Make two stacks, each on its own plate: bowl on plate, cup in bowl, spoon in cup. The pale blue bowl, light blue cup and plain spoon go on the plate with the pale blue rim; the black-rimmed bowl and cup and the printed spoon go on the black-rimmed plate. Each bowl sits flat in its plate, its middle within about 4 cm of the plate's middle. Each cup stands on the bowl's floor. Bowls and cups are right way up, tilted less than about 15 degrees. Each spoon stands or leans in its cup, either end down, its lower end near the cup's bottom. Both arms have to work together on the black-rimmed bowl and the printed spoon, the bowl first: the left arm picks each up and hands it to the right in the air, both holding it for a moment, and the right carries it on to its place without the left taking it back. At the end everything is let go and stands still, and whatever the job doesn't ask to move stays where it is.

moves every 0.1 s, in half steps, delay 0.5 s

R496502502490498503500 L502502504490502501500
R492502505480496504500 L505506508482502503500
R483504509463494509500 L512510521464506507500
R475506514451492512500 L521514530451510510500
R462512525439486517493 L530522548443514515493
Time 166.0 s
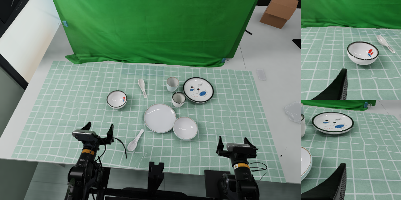C559 R594695317515534593598486489100 L447691332516525595598491486100

R454516532433484519493 L537528559439516521493
R445522543432480524487 L546538577442516529488
R440528551432478528490 L551544590445516535490
R435538559434476531484 L555548604457514540482
R431546564436476533487 L559552612467514541487
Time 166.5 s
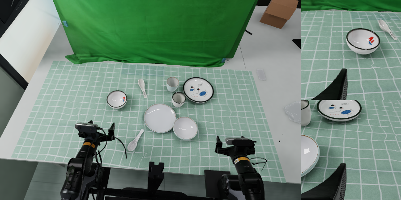C559 R589697319507558581600491498097 L449695336518550585598492484097

R431552564443478535479 L559552608481508538479
R433556562449480536484 L554550602491506537484
R446548547462484531472 L541536579498504528475
R457536536474486524479 L529526558502502520482
R475520518485492515491 L515514531501500510492
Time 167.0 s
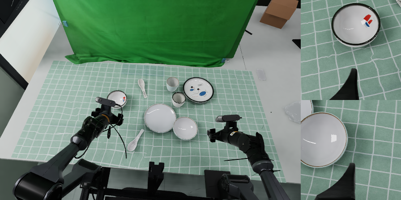C559 R577703330482589543598513513073 L460704355510581558595509471072

R489508507493496507500 L507508515
R496502500496498502500 L502504506
L502504504
L502502502
L502504502
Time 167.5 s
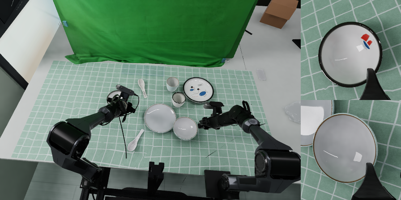C559 R567713340462591516592535515037 L468711370497584555591525466039

hold
hold
hold
hold
hold
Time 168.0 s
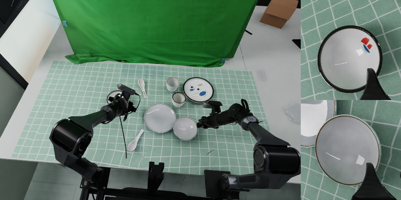C559 R566713340461591515592536515037 L468712371497584555591525466038

R494518504 L499516510
R487534507 L500532520
R477554512500500502500 L497552534
R471570514 L500562544
R477560512 L499550540
R485544507 L500534530
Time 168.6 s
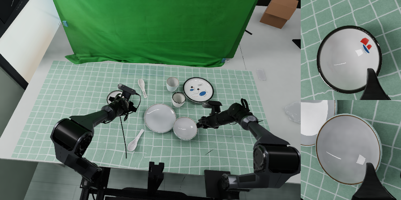C559 R566714340461591514592537515037 L468713371496584554591526467038

R494524504 L501516518
R498514502 L501506510
R500508500502500498463 L498502506500500498462
R500508498502500498463 L498502504500500498462
R502506498502500498479 L498500502500500498478
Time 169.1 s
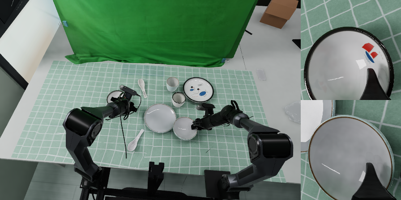C559 R561724342459590512591539516037 L468724377495584554590527466038

R502506498502502498490 L500500498500500498489
R511488491500502498490 L500490498500500500489
R519470484500502498490 L500478498500500500489
R509444489 L499456482500510500490
R500424496500500498491 L497434466500518498490
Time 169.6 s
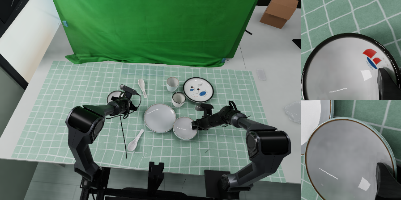C559 R560725342459590513591539516010 L468724379495584555590527467012

R456422522500496500491 L496434446502532500490
R422428546502494502491 L492446430502540502490
R391450563502494504491 L494460430502542502490
R377472570500494504491 L497466438504540500490
R379494568500494502491 L500468452504532500490
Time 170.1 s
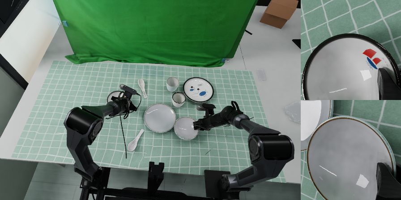C559 R562720341461591513592537516010 L468720377498584554589525463012

R387506565 L503472460506528498490
R416510551500498500491 L504474472506522498490
R441510539502498502491 L502478480506516498490
R470500527 L503482492506510498490
R486490519 L502484498506506500490
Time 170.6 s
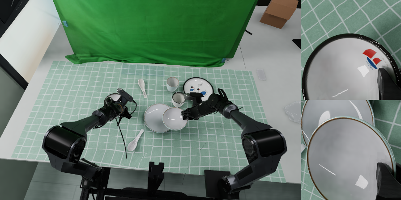C559 R541713353460591511590537522010 L466713363511586551577525441012

R491484517506502502491 L502486500506502500490
R493480517506502502491 L502488500
R495480514506502502491 L500488500
R495482512506502504491 L502488502
R497486508 L502490502
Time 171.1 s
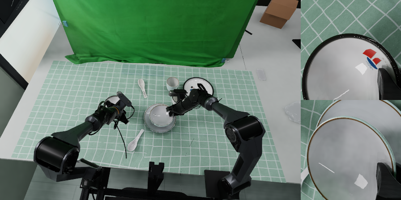C559 R530718358460591507590537524010 L466711358516585550571525434012

R497486508 L502492502
R496488506 L502496502
R496490504
R498492502
R498496500
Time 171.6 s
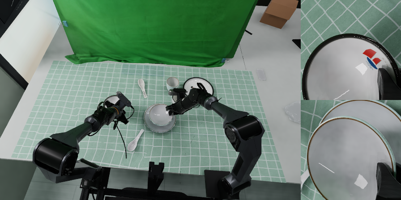C559 R530717359460591509590537524010 L466710358516585551571526435012

hold
hold
hold
hold
R500516500500502502491
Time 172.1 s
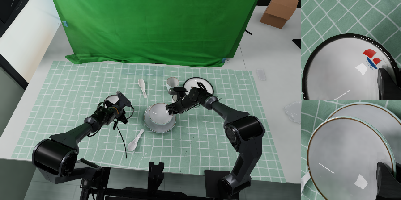C559 R529716360459591510590537524010 L466710359516584552571526435012

R500532502502502504491
R500540500
R502542498
R506534496
R505526494
R505520494
R505518494
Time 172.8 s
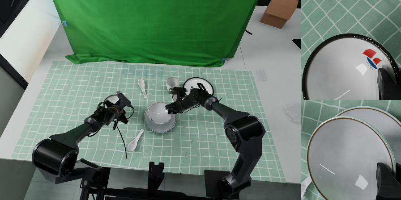C559 R528717361457589513589539524010 L466710359516584552571526435012

R505518492496498498525
R507516491496498498525
R515498491496498496517 L520496494500512500490
R523480488 L541492489500524500490
R533440485506488496500 L580486477502548502490
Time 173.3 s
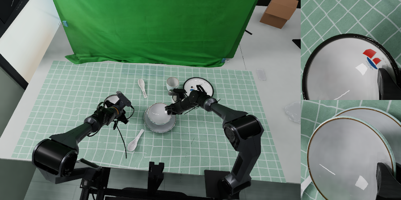C559 R528719361457589514589540524010 L466710359516584552571526435012

R539406485514478495500 L610476469504564504490
R535392489528460496500 L630470465506578504490
R530394494540446493500 L637470463506582504490
R524406496544442492500 L639474459506586505490
R520412498544442492500 L641476456504586506490
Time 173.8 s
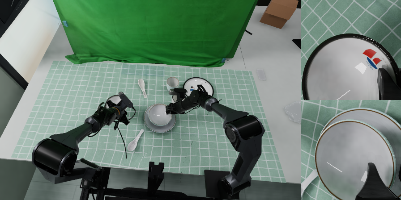C559 R530716361456589515588540525033 L472710356522584549563527427012

R516434497534454493500 L637476457504584506490
R510450495524464496500 L633476457502580504490
R505474494512480497505 L603482464502564504490
R504490494504488498505 L578486470500548502490
R504496494 L543494480498526500490
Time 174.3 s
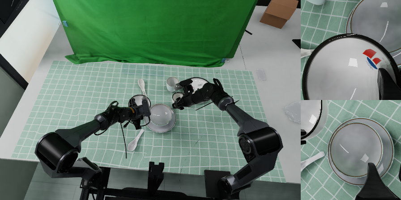C559 R535694361452584523575526560033 L500704349544583534511532406012

R504498494 L521496488496512500490
R504500496 L509498493496506500490
R504500496 L508498495
R504500496 L508498495
R502500496 L506498496
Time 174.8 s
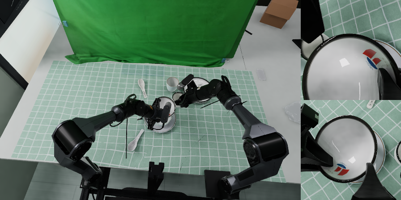C559 R535688362449582526565518573037 L519701343553583516472535411012

L506498496
L504498498
hold
hold
hold
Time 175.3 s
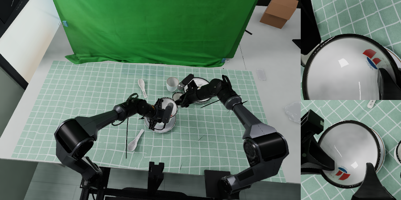C559 R536687361449582525565518574037 L520701343553584514470534411012

hold
R495514506500502502500
R485530511
R473550518
R462568523500502502500
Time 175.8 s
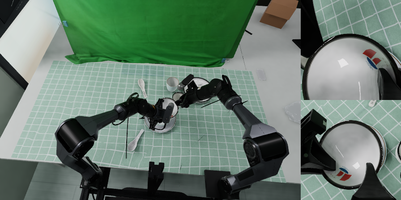C559 R536688361449582524565519574037 L521700343553584513469533411012

R465564517
R473550512
R485532507
R492522505
R494518500498502502463
R496516500498500500463
R496518500498500500479
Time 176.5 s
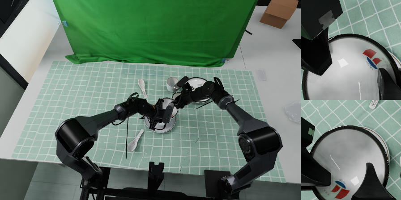C559 R530695364448582525564518574037 L521700343553584513469534411012

R502514502500500498489
R502510500502498498490
R502510500502498498490 L500496498
R502508500 L500496498
R502506500 L500496500
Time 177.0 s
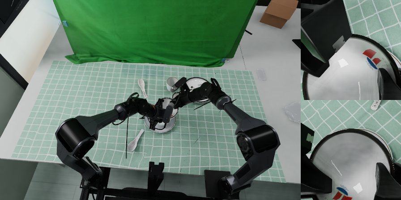C559 R529697364447581525565520573011 L521701343553584513470533410012

R502504500 L500494500
R502504500 L500494500
L500494500
L500496500
L500496500
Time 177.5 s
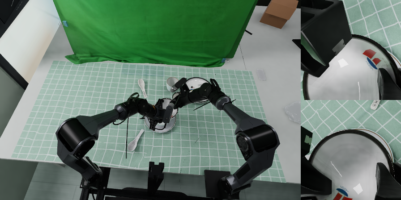C559 R529697364447581525566520573011 L520701343552584513470532410012

L500496500
L500496500
L500496500
L500494500502500498528
L500494500500500498528
L488486497498496500519
R494480504495512508490 L473490494490492505500
R509466517495522510490 L457490489485480509500
R528460528497528510490 L447496486479470514500
R564456547497544510490 L441520487471452518500
R593452561497556510490 L441540487466440523500
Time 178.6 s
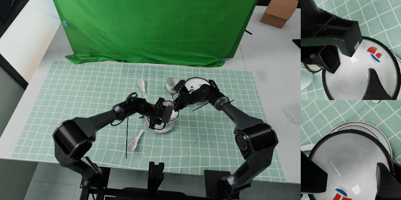C559 R530702364450583523561515578010 L521697343555582515468538413038

R616458575497566510490 L441560487462430527500
R627462584497572510490 L440572481458426529500
R632472588499576510490 L440574479458422529500
R634482591499578510490 L440578481456420532500
R632512590499582510490 L440580479457420534500
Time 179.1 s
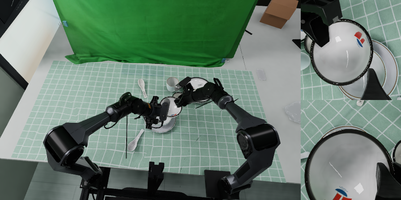C559 R539698370453582532576520563010 L513692342548586518485528405038

R630532588499584510490 L442580479457420534500
R613556579501580510490 L444572482461420533500
R598568572503574510490 L444570482461420533500
R571558556505556508490 L443566485462424531500
R550542544504542506490 L443564485464428531500
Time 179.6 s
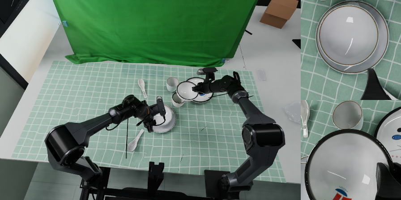C559 R567696387470582549596524517010 L503701339525596514532506405038

R527512530506524504490 L451554488470442527500
R514490523508514503490 L463546487476454522500
R506480520510508501490 L473534488483470515500
R503476518510506501490 L481526489489482511500
R503478516508504501490 L485522491491488509500
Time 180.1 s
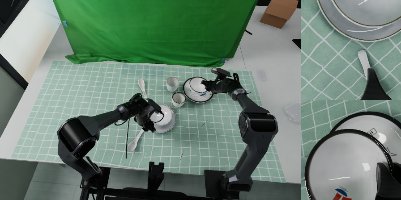C559 R585713398492584554592527472010 L494711336505600499573496432038

R503480516508504501490 L485522491491492509500
R501482512508502501490 L485522491491492511500
R501486508506502502490 L485522491491492511500
R500490504 L487518493493494509500
R500494502 L490510497496496504500
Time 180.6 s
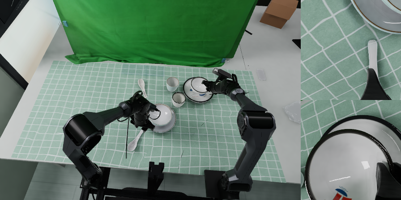C559 R587714399494584555591527468010 L492714335501600493584495446038

R500494500 L494504498
R500494500 L496504498
R500496500 L496504498
L498502498
L498502498
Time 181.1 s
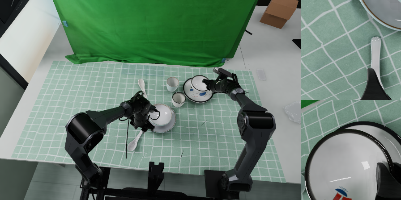C559 R587712400494582557591528468010 L490716335498599489586496449038

hold
hold
hold
hold
hold
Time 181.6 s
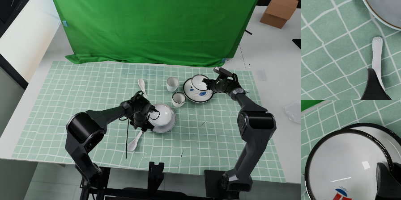C559 R587712401494582558590529468010 L490717334498599489586496449038

R502520500496500494490 L498518494494498504500
R502538502493500491490 L495536488491496511500
R500548502493500491490 L493560485487496513500
R498554502494500495490 L492574481485496515500
R496540500 L497562486491498509500
R496526498 L501544492
R494518496 L506522498
R494518496 L508510499
R494516496496498498526 L510502501
R496516494496498498526 L508502501
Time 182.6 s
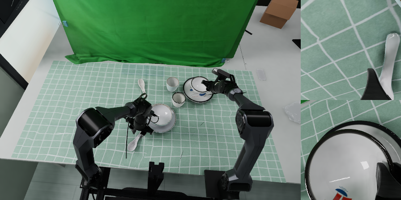C559 R588717401498583556591525467010 L487728331488597478588500452038

R495500484496498498518 L508502501
R498484474 L510502501
R487450463496492496500 L510502501502500498462
R476420454494486495500 L510502501502500498462
R447412462491472489500 L508502501502500498478
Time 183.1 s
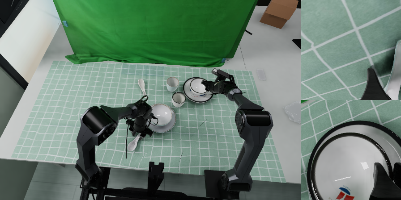C559 R587717402498582557591525467033 L486731331488597478588500452038

R422416476491458483500 L506502502502500498485
R391440493492448479506 L506480504505500494485
R371462498492442477506 L506458505509500491485
R359488499492442477516 L503434518526498476490
R358512502490442475514 L502416530539498461490
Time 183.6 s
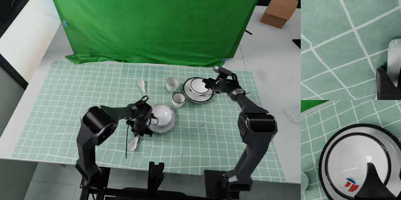C559 R584704398496581558593524472035 L487731331488597478588500452016

R368534501490448475522 L500416546554498451490
R380542500490452477516 L503418558564498447490
R412544499492462481521 L503418564570498446490
R442540497493472485515 L504414568572498448490
R473530494493484489518 L504408572576498452490
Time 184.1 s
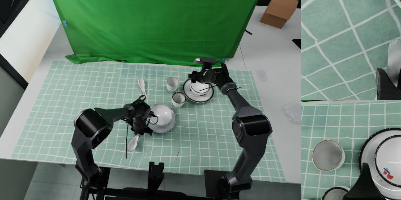C559 R557693400485582555599511509053 L487723332498599489588496453016

R493522493493492491512 L502402574578498454490
R503516492493496493511 L500394578583498459490
R505514492494498495506 L497386583585496463490
R505516492492498495500 L497380583586494467490
R505516492492498497500 L494378579584494473490
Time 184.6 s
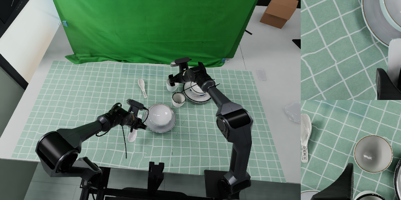C559 R537698402480584550594502533089 L487709343532589533586487450016

R503514492494498496500 L493396563569494482490
R504508496 L492416549553492486490
R502504498 L492450531529494492490
L493472517516496497490
L495484508508498499490
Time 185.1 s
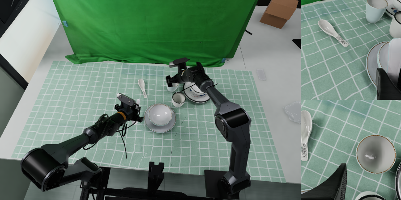C559 R537699401482585549594501534099 L488691358549549572584494447016

L496488506506498500490
L496488506506498500490
L496488506506498500490
L496490504
L496494502
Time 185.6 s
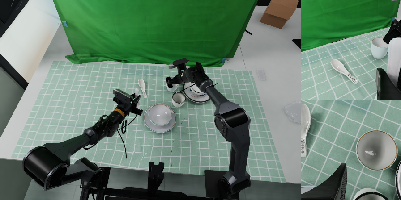C559 R538700400482586547594500535099 L487681364550530581585500448016

L498496502
L498496502
hold
hold
hold
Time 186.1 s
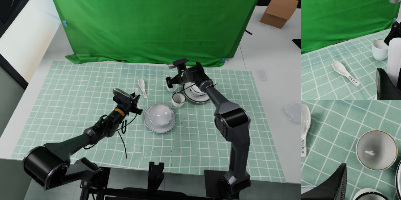C559 R538700400482586547594500535099 L487681364549529582586501449016

hold
R499514508
R495528516
R490550529
R487562541
R486562545
R485556543
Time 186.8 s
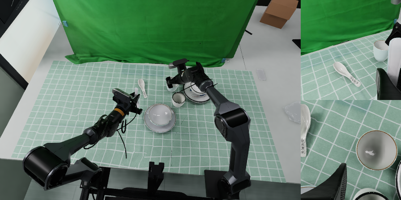C559 R538701401482586547594500535099 L487680365549528583586501449016

R487538535506500502500
R490522527506500504500
R493506519506500504500
R495496512506500502500
R495492510504500502460
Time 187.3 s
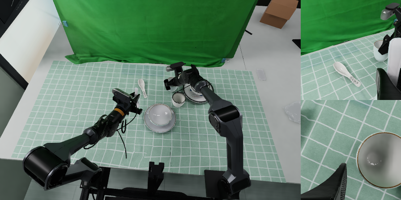C559 R536714406483588545594500535099 L487680365549528583586501449016

R495494510504500502460
R496494506504500502473
R498496502502500502485
R498472500502500502485
R498450498502500502485
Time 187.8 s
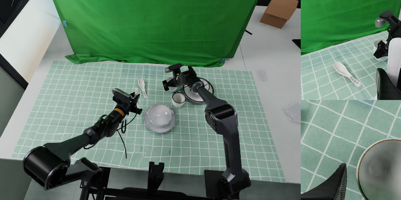C559 R535718409483587546594500535084 L487680365549528583586501449016

R493404485502494502490
R488362473504490502490
R473344444508484503490
R461348421508480503490
R445392386506476504490
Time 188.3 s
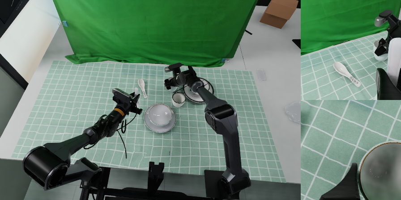C559 R535718409483588545594500535072 L487680365549528583586501449016

R432438359502474502490
R429478347500474502490
R428494349502476504490
R433514367506478505490
R440532382509482507490
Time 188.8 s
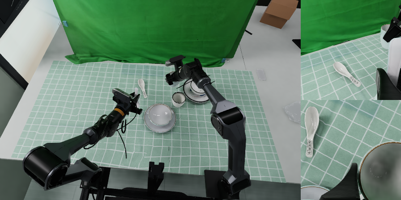C559 R532693398479587545590499544073 L487680365549528583586501449016

R455536419508486505490
R470534450508490505490
R480512482508496505490
R488492497509498507490
R490480503509500507490
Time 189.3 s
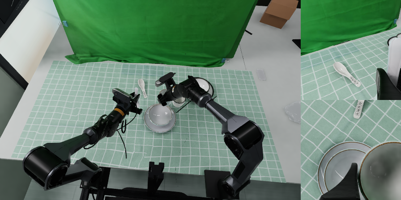C559 R518696365472589536580501560073 L487680365549528583586501449016

R492480503508500505490
R492482503506500505490
R492482503506500505490
R494486502504500506490
R496490502
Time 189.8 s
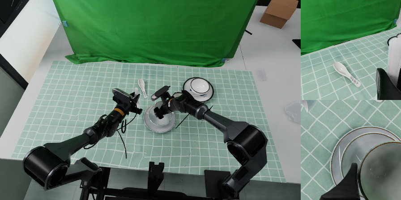C559 R516703358470589536577500564073 L487680365549528583586501449016

R498496500
hold
hold
hold
R498520498
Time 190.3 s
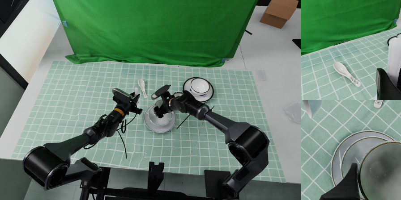C559 R515700359468587538577500564073 L487680365549528583586501449016

R498538498
R498556500
R498570500
R498560500
R500542500
R498524502
R498518502
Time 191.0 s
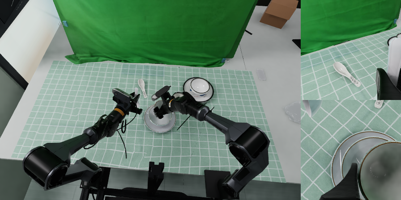C559 R515704359467586539577500564073 L487680365549528583586501449016

R500516500
R502516500
R502514500
R502514500
R500512498498502498520
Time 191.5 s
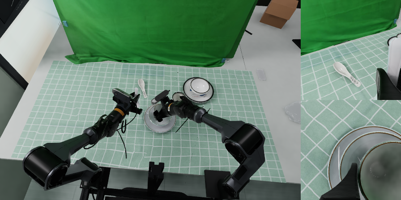C559 R515710359467586539577500564073 L487680365549528583586501449016

R500512498498502498520
R502488500498502498514
R506466498
R525438506498504496500
R541416513498510496500
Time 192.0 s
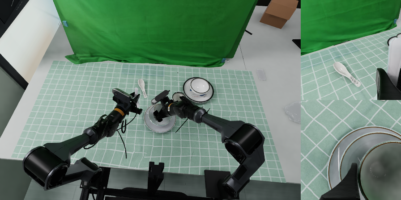C559 R515710359467586539577501563078 L487680365549528583586501449016

R583434533496520494500 L520488496500506500490
R618460549496530494500 L540474495500510500490
R637496557494536495500 L585468489500520500490
R639518559494536495500 L621470484500528500490
R610532541494526495500 L641494483498532500490
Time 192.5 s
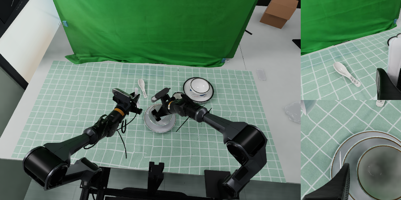C559 R516702360467585541579501561091 L487680365549528583586501449016

R580542528494520496500 L645520484496532502490
R541536513494510496508 L613538487496526502490
R520528504494504496508 L583538489500520500490
R510520499494502496500 L546524492502512498490
R508518497 L526510496502506498490
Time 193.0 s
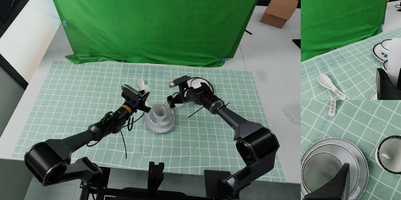C559 R540697372478585547591500541091 L504673363560526575578500437016

R508518497 L514502497
R508516497 L510502497
R508514497 L508504497
R506510498 L508504499
R504506496 L506504500
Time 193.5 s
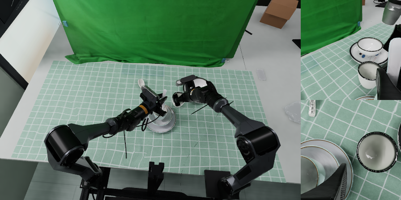C559 R544699374481586548593500538099 L519679362569529567570500428016

R502504496 L502502500
R502502498
hold
hold
hold
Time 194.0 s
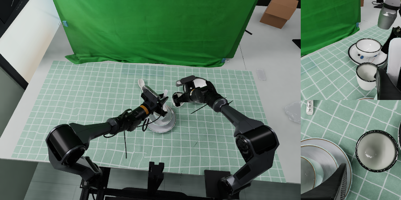C559 R545701374481587546593500537099 L520680361569528566569500428016

hold
hold
R497512508
R493526515
R488548529500498502500
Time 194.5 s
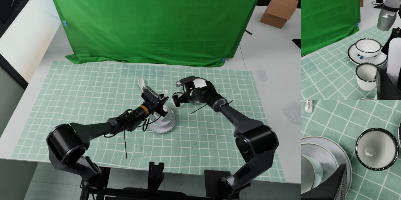C559 R545701374482587545593500537099 L520679361570528566569500428016

R483560541
R480560546506498505500
R478552546508500505500
R481532538508500505500
R484516531506500504500
R488500523506500504500
R489492517506500504500
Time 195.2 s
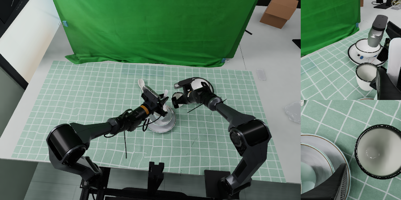C559 R544713377483589542593500538099 L520679361570528566569500428016

R491490513506500504460
R491490513506500504460
R491490513506500504475
R493490509506500504486
R495470508504500504486 L500520502
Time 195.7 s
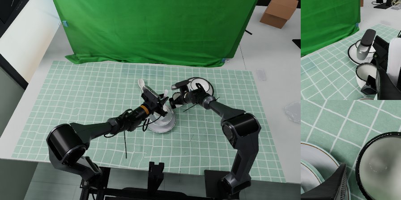C559 R542720381482589543593500538099 L520679361570528566569500428016

R496450506504500502486 L498538502
R513410511502506502490 L496562502
R527376514502512502490 L496578500
R557368532502520502490 L498578500
R582380544502526500490 L496574502
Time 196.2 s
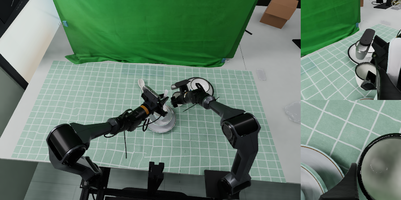C559 R542719382482588544593500538074 L521680362570528566569500428016

R609420559502528498490 L496556502
R628454568500528498490 L496542500500498500490
R628490570500526498490 L496522500
R620516567498524498490 L496512500
R588524547498516498490 L494506500
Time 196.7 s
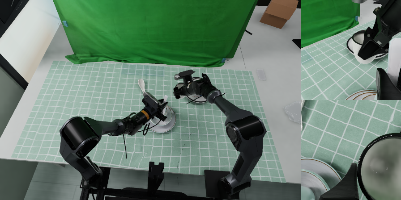C559 R547700389484587547596501530074 L521694362570528566569500427016

R559522531498510498490 L494506500
R529508514 L492506499500498502532
R511496507 L492506499500498502532
R504488502 L479498486498498502523
R502486500 L466490473
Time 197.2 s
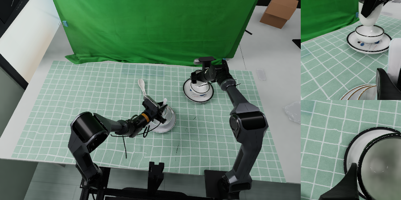C559 R572698404495586550599500510074 L521698362570527566569500427016

R502488498 L450482482488494501500
R502488498 L442480497478490500500
R502488498 L439490545460478497500
R502490498 L442500581446468498500
R502492498 L445502613436456501500
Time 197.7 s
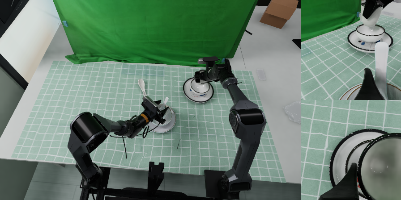C559 R575700406496587549600500508074 L519698360569528567569500428046

R502492500 L442500627434450503500
R500494500 L443518619435444509500
R500496500 L444542607433442517500
L447566587438436527500
L450580570442434533500
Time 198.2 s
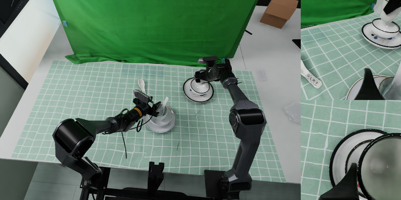C559 R576700406496587549600500509074 L508695371558544568580482443046

L458590548453434536500
L466596531459436537500
L477578514471450532500
L480558506480460528500
L484528499491478517500
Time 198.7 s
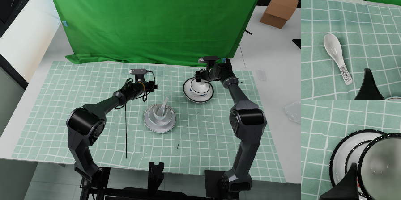C559 R576699406496587549600500509074 L498701395524576560597476492046

L490508497497488510500
L492498497498494506500
L494494496
L496496496
L494498496
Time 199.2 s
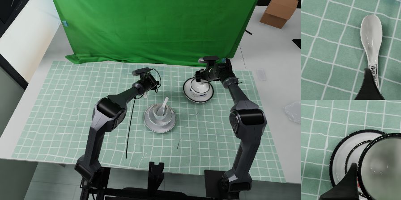C559 R576699406496587549600500509074 L495717399490589546596497526046

L496498496
hold
hold
hold
hold
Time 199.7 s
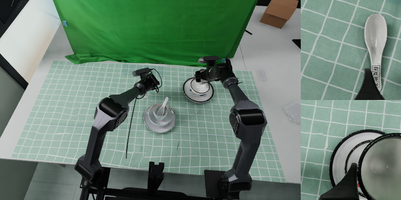C559 R576699406496587549600500509074 L494717399488588545596498528046

R500520496
R497540492502502500490
R497562492 L499516508
R496576496 L495534516
R494560500 L492554527
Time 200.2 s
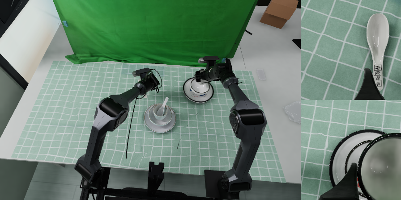C559 R576699406496587549600500509074 L494717399487588545596499529046

R494544504 L489566537502498498500
R496530502 L489554535
R498524502 L490538529
R498522500 L496516520
R498520500 L497502514
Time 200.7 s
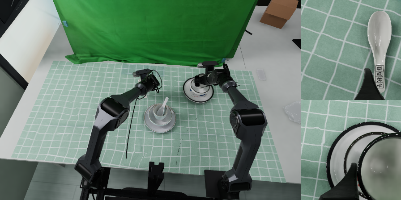C559 R576708404496586550600500508074 L494722400486589544596501528046

R498520500 L499498510
R498520500 L497498510
R498518500500500498519 L497498508
R498514498500500498519 L497498508
R498488498500498500513 L496498506502500498460
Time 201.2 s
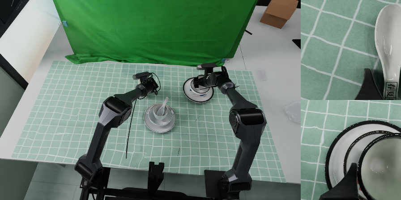C559 R576710404496586551600500508074 L493730404486589544596501529046

R497470492 L498498504502500500460
R482430477510490497500 L500498502500500500470
R465396465522482494500 L500500500500500500481
R439386445539468491495 L502480498500500500481
R418392434555458487495 L502462494500500498481
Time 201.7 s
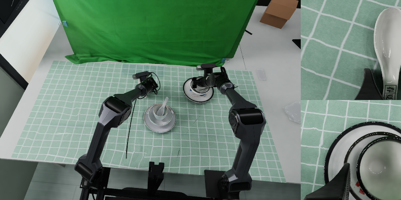C559 R575710405496585552600499508091 L493730405487588545596500529030

R404416424561452485489 L514430473493496485490
R397430418565448485491 L526400454487490469490
R388452411563446485487 L542386428480484451490
R382468405561446487491 L551384412475482440490
R378482402557446489487 L556390401471480434490
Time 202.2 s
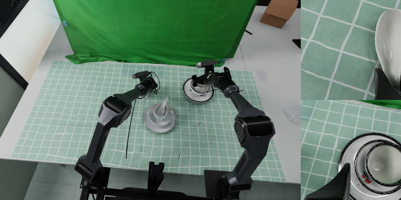C559 R567691397490573567598494521087 L493729405487588545596499529020

R377488400555446491490 L558396397468480432490
R384490403552450494487 L556404399469482436490
R388492407548452496491 L553410405471484440490
R414492427538464499485 L540430425478488454490
R438498447528474500489 L531448441483492465490
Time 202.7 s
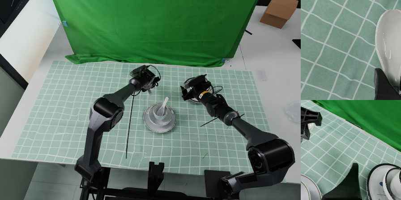C559 R543682378465541584583471548066 L501707393512593535587473542020

R468508473514486497495 L517470464490496481490
R487514487504494496500 L508486479493498491490
R498516496 L503492488
R500518498 L501496490
R500518498 L501496490
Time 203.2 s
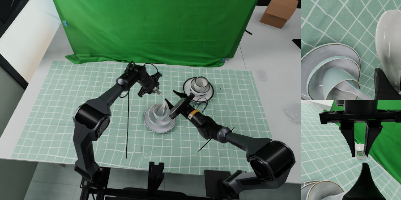C559 R522678361439514578565452559043 L511690377543587524566452558020

R500520498 L501496490
R500516498 L499496490
R500512500 L500496494
R500506500
R500504500
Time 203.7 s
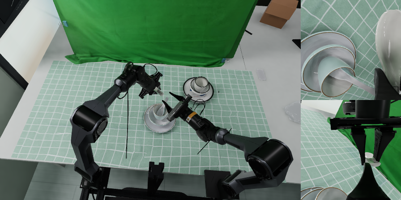C559 R520678360437512577564451559043 L512689376546586523564450559020

hold
hold
R493508513
R482514524
R469510541500498502500
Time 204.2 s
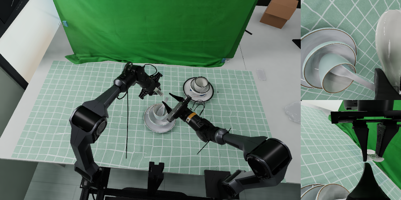C559 R520680360437513577563450560043 L512688375546586522563451560020

R460500551
R464490545504498506500
R473488534504500506500
R484486519
R491484511
R495484506502500504460
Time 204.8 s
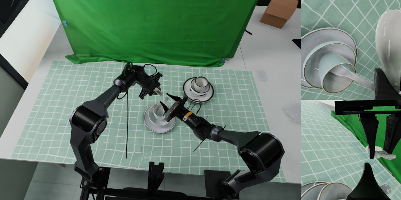C559 R516684364437516576561450562043 L512688375546586522563451560020

R496484506502500504460
R498484506502500504474
R496488502502500504483 L502498502
R496488502502500502483
R496488502502500502483
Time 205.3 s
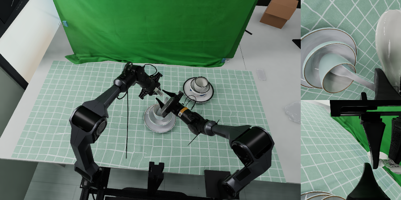C559 R513685368437516576561450561027 L511688375546586522563451560020

R498490502
R498492502
R500494500
R500494500
R500494500
R500494500
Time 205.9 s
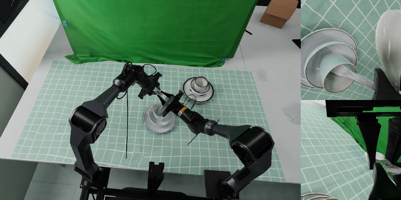C559 R513684369437515576562450561018 L511688375546586522563451560020

R500494500
R500496500
R500496500
R500496500
R500496500
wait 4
L500500500500500500523
L500500500500500500523
L489482493500500500517
R502504500 L474468482
R521504490496502496490 L450450458508508505500
R539500481494506495490 L433436435521514506500
R577494504477520494490 L433452435527516508500
R607492533463532489490 L443470446527516508500
R633496561445546490490 L463490469519510509500
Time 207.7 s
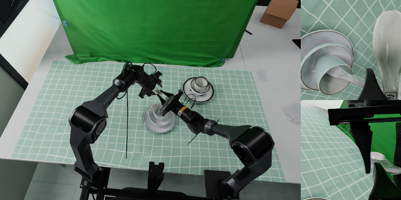C559 R512682369436513576563451561018 L511686375548585524562449559041

R645498577435554493490 L477498486509506507500
R647508578428556498490 L486500495502504506500
R648518574424556500490 L488502495500504506500
R646526568420554504490 L488502495500504506500
R644536567418554509490 L490502495500504506500
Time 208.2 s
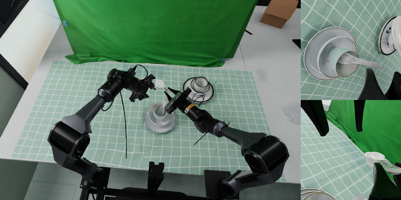C559 R527676372448524582570457557018 L502676365549581533566441547041

R637540561421550512490 L490502495
R631540556427548514490 L492504495
R599536538443536513490 L494502496
R572534520457526510490 L496502496
R538530503472512506490
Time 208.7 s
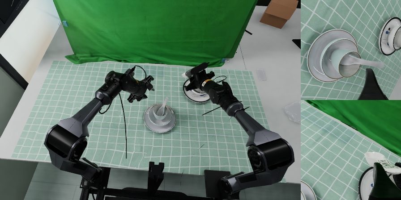C559 R556672391480561576590482538018 L501676365548581534567441545041

R518526495482504503490
R507524491488502501490
R503522492490500501490
R505522492490500501490
R505522492490500501490
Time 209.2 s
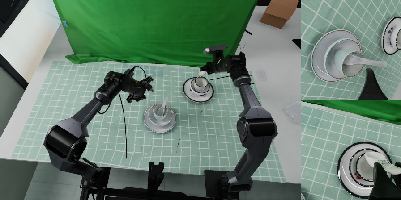C559 R576675402491582557598498518018 L500676364547582533569442544041

R505518494492500501490
R504510496
R502504498
hold
hold
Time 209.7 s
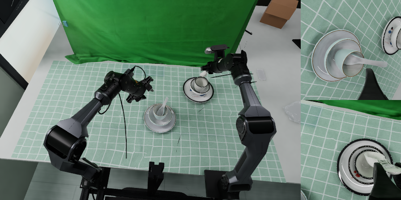C559 R576676401491584554599500517018 L500676364547582533569442544041

hold
R500518496
R497536490498498498490
R497558490
R498566494
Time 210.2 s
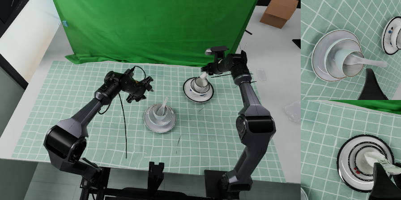C559 R576678400491585552599501516018 L500676364547582533569442544041

R496564500
R496560504506500500490
R495544506508500499490
R493532507506498500490
R492520505
R492510503
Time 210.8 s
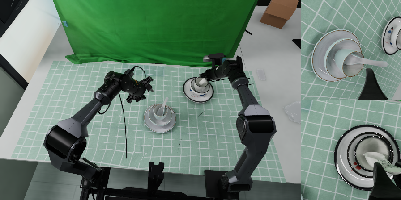C559 R577691398491587549599501517018 L500676364547582533569442544041

R494506502
R494504502
R494504500502500500529
R494502500502500500529
R497482490502500500521
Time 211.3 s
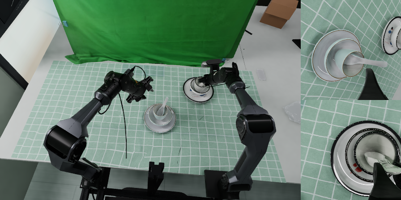C559 R577697398491586551599500517018 L500676364547582533569442544041

R500462478
R505440443504502500500
R509424411508504499500
R511440409510504499500
R510460423510504499500
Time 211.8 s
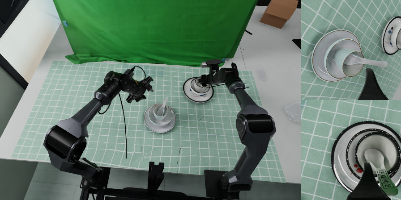C559 R576697398491585551599500517045 L500676364547582533569442544041

R509482457508504499500
R509490481506504500500
R508494495
R506494500
R506492500
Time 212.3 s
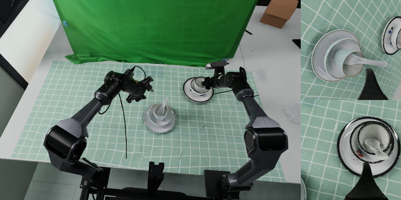C559 R577685384491583556599500517045 L500676364547582533569442544041

R506492498
R506494498
R504496500
hold
hold
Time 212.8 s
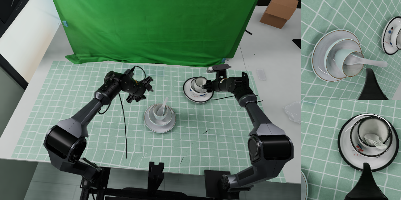C559 R577685382491582557599500516045 L500676364547582533569442544041

hold
hold
hold
hold
hold
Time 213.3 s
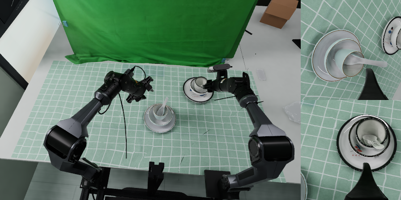C559 R578684382492581558599499515045 L500676364547582533569442544041

hold
hold
hold
hold
hold
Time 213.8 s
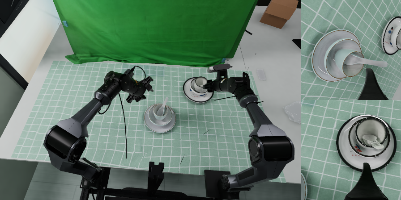C559 R578684382492581558599499515045 L500676364547582533569442544041

hold
hold
hold
hold
hold
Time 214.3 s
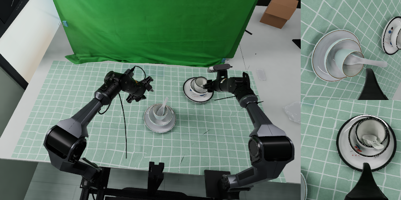C559 R578684382492581558599499515045 L500676364547582533569442544041

done
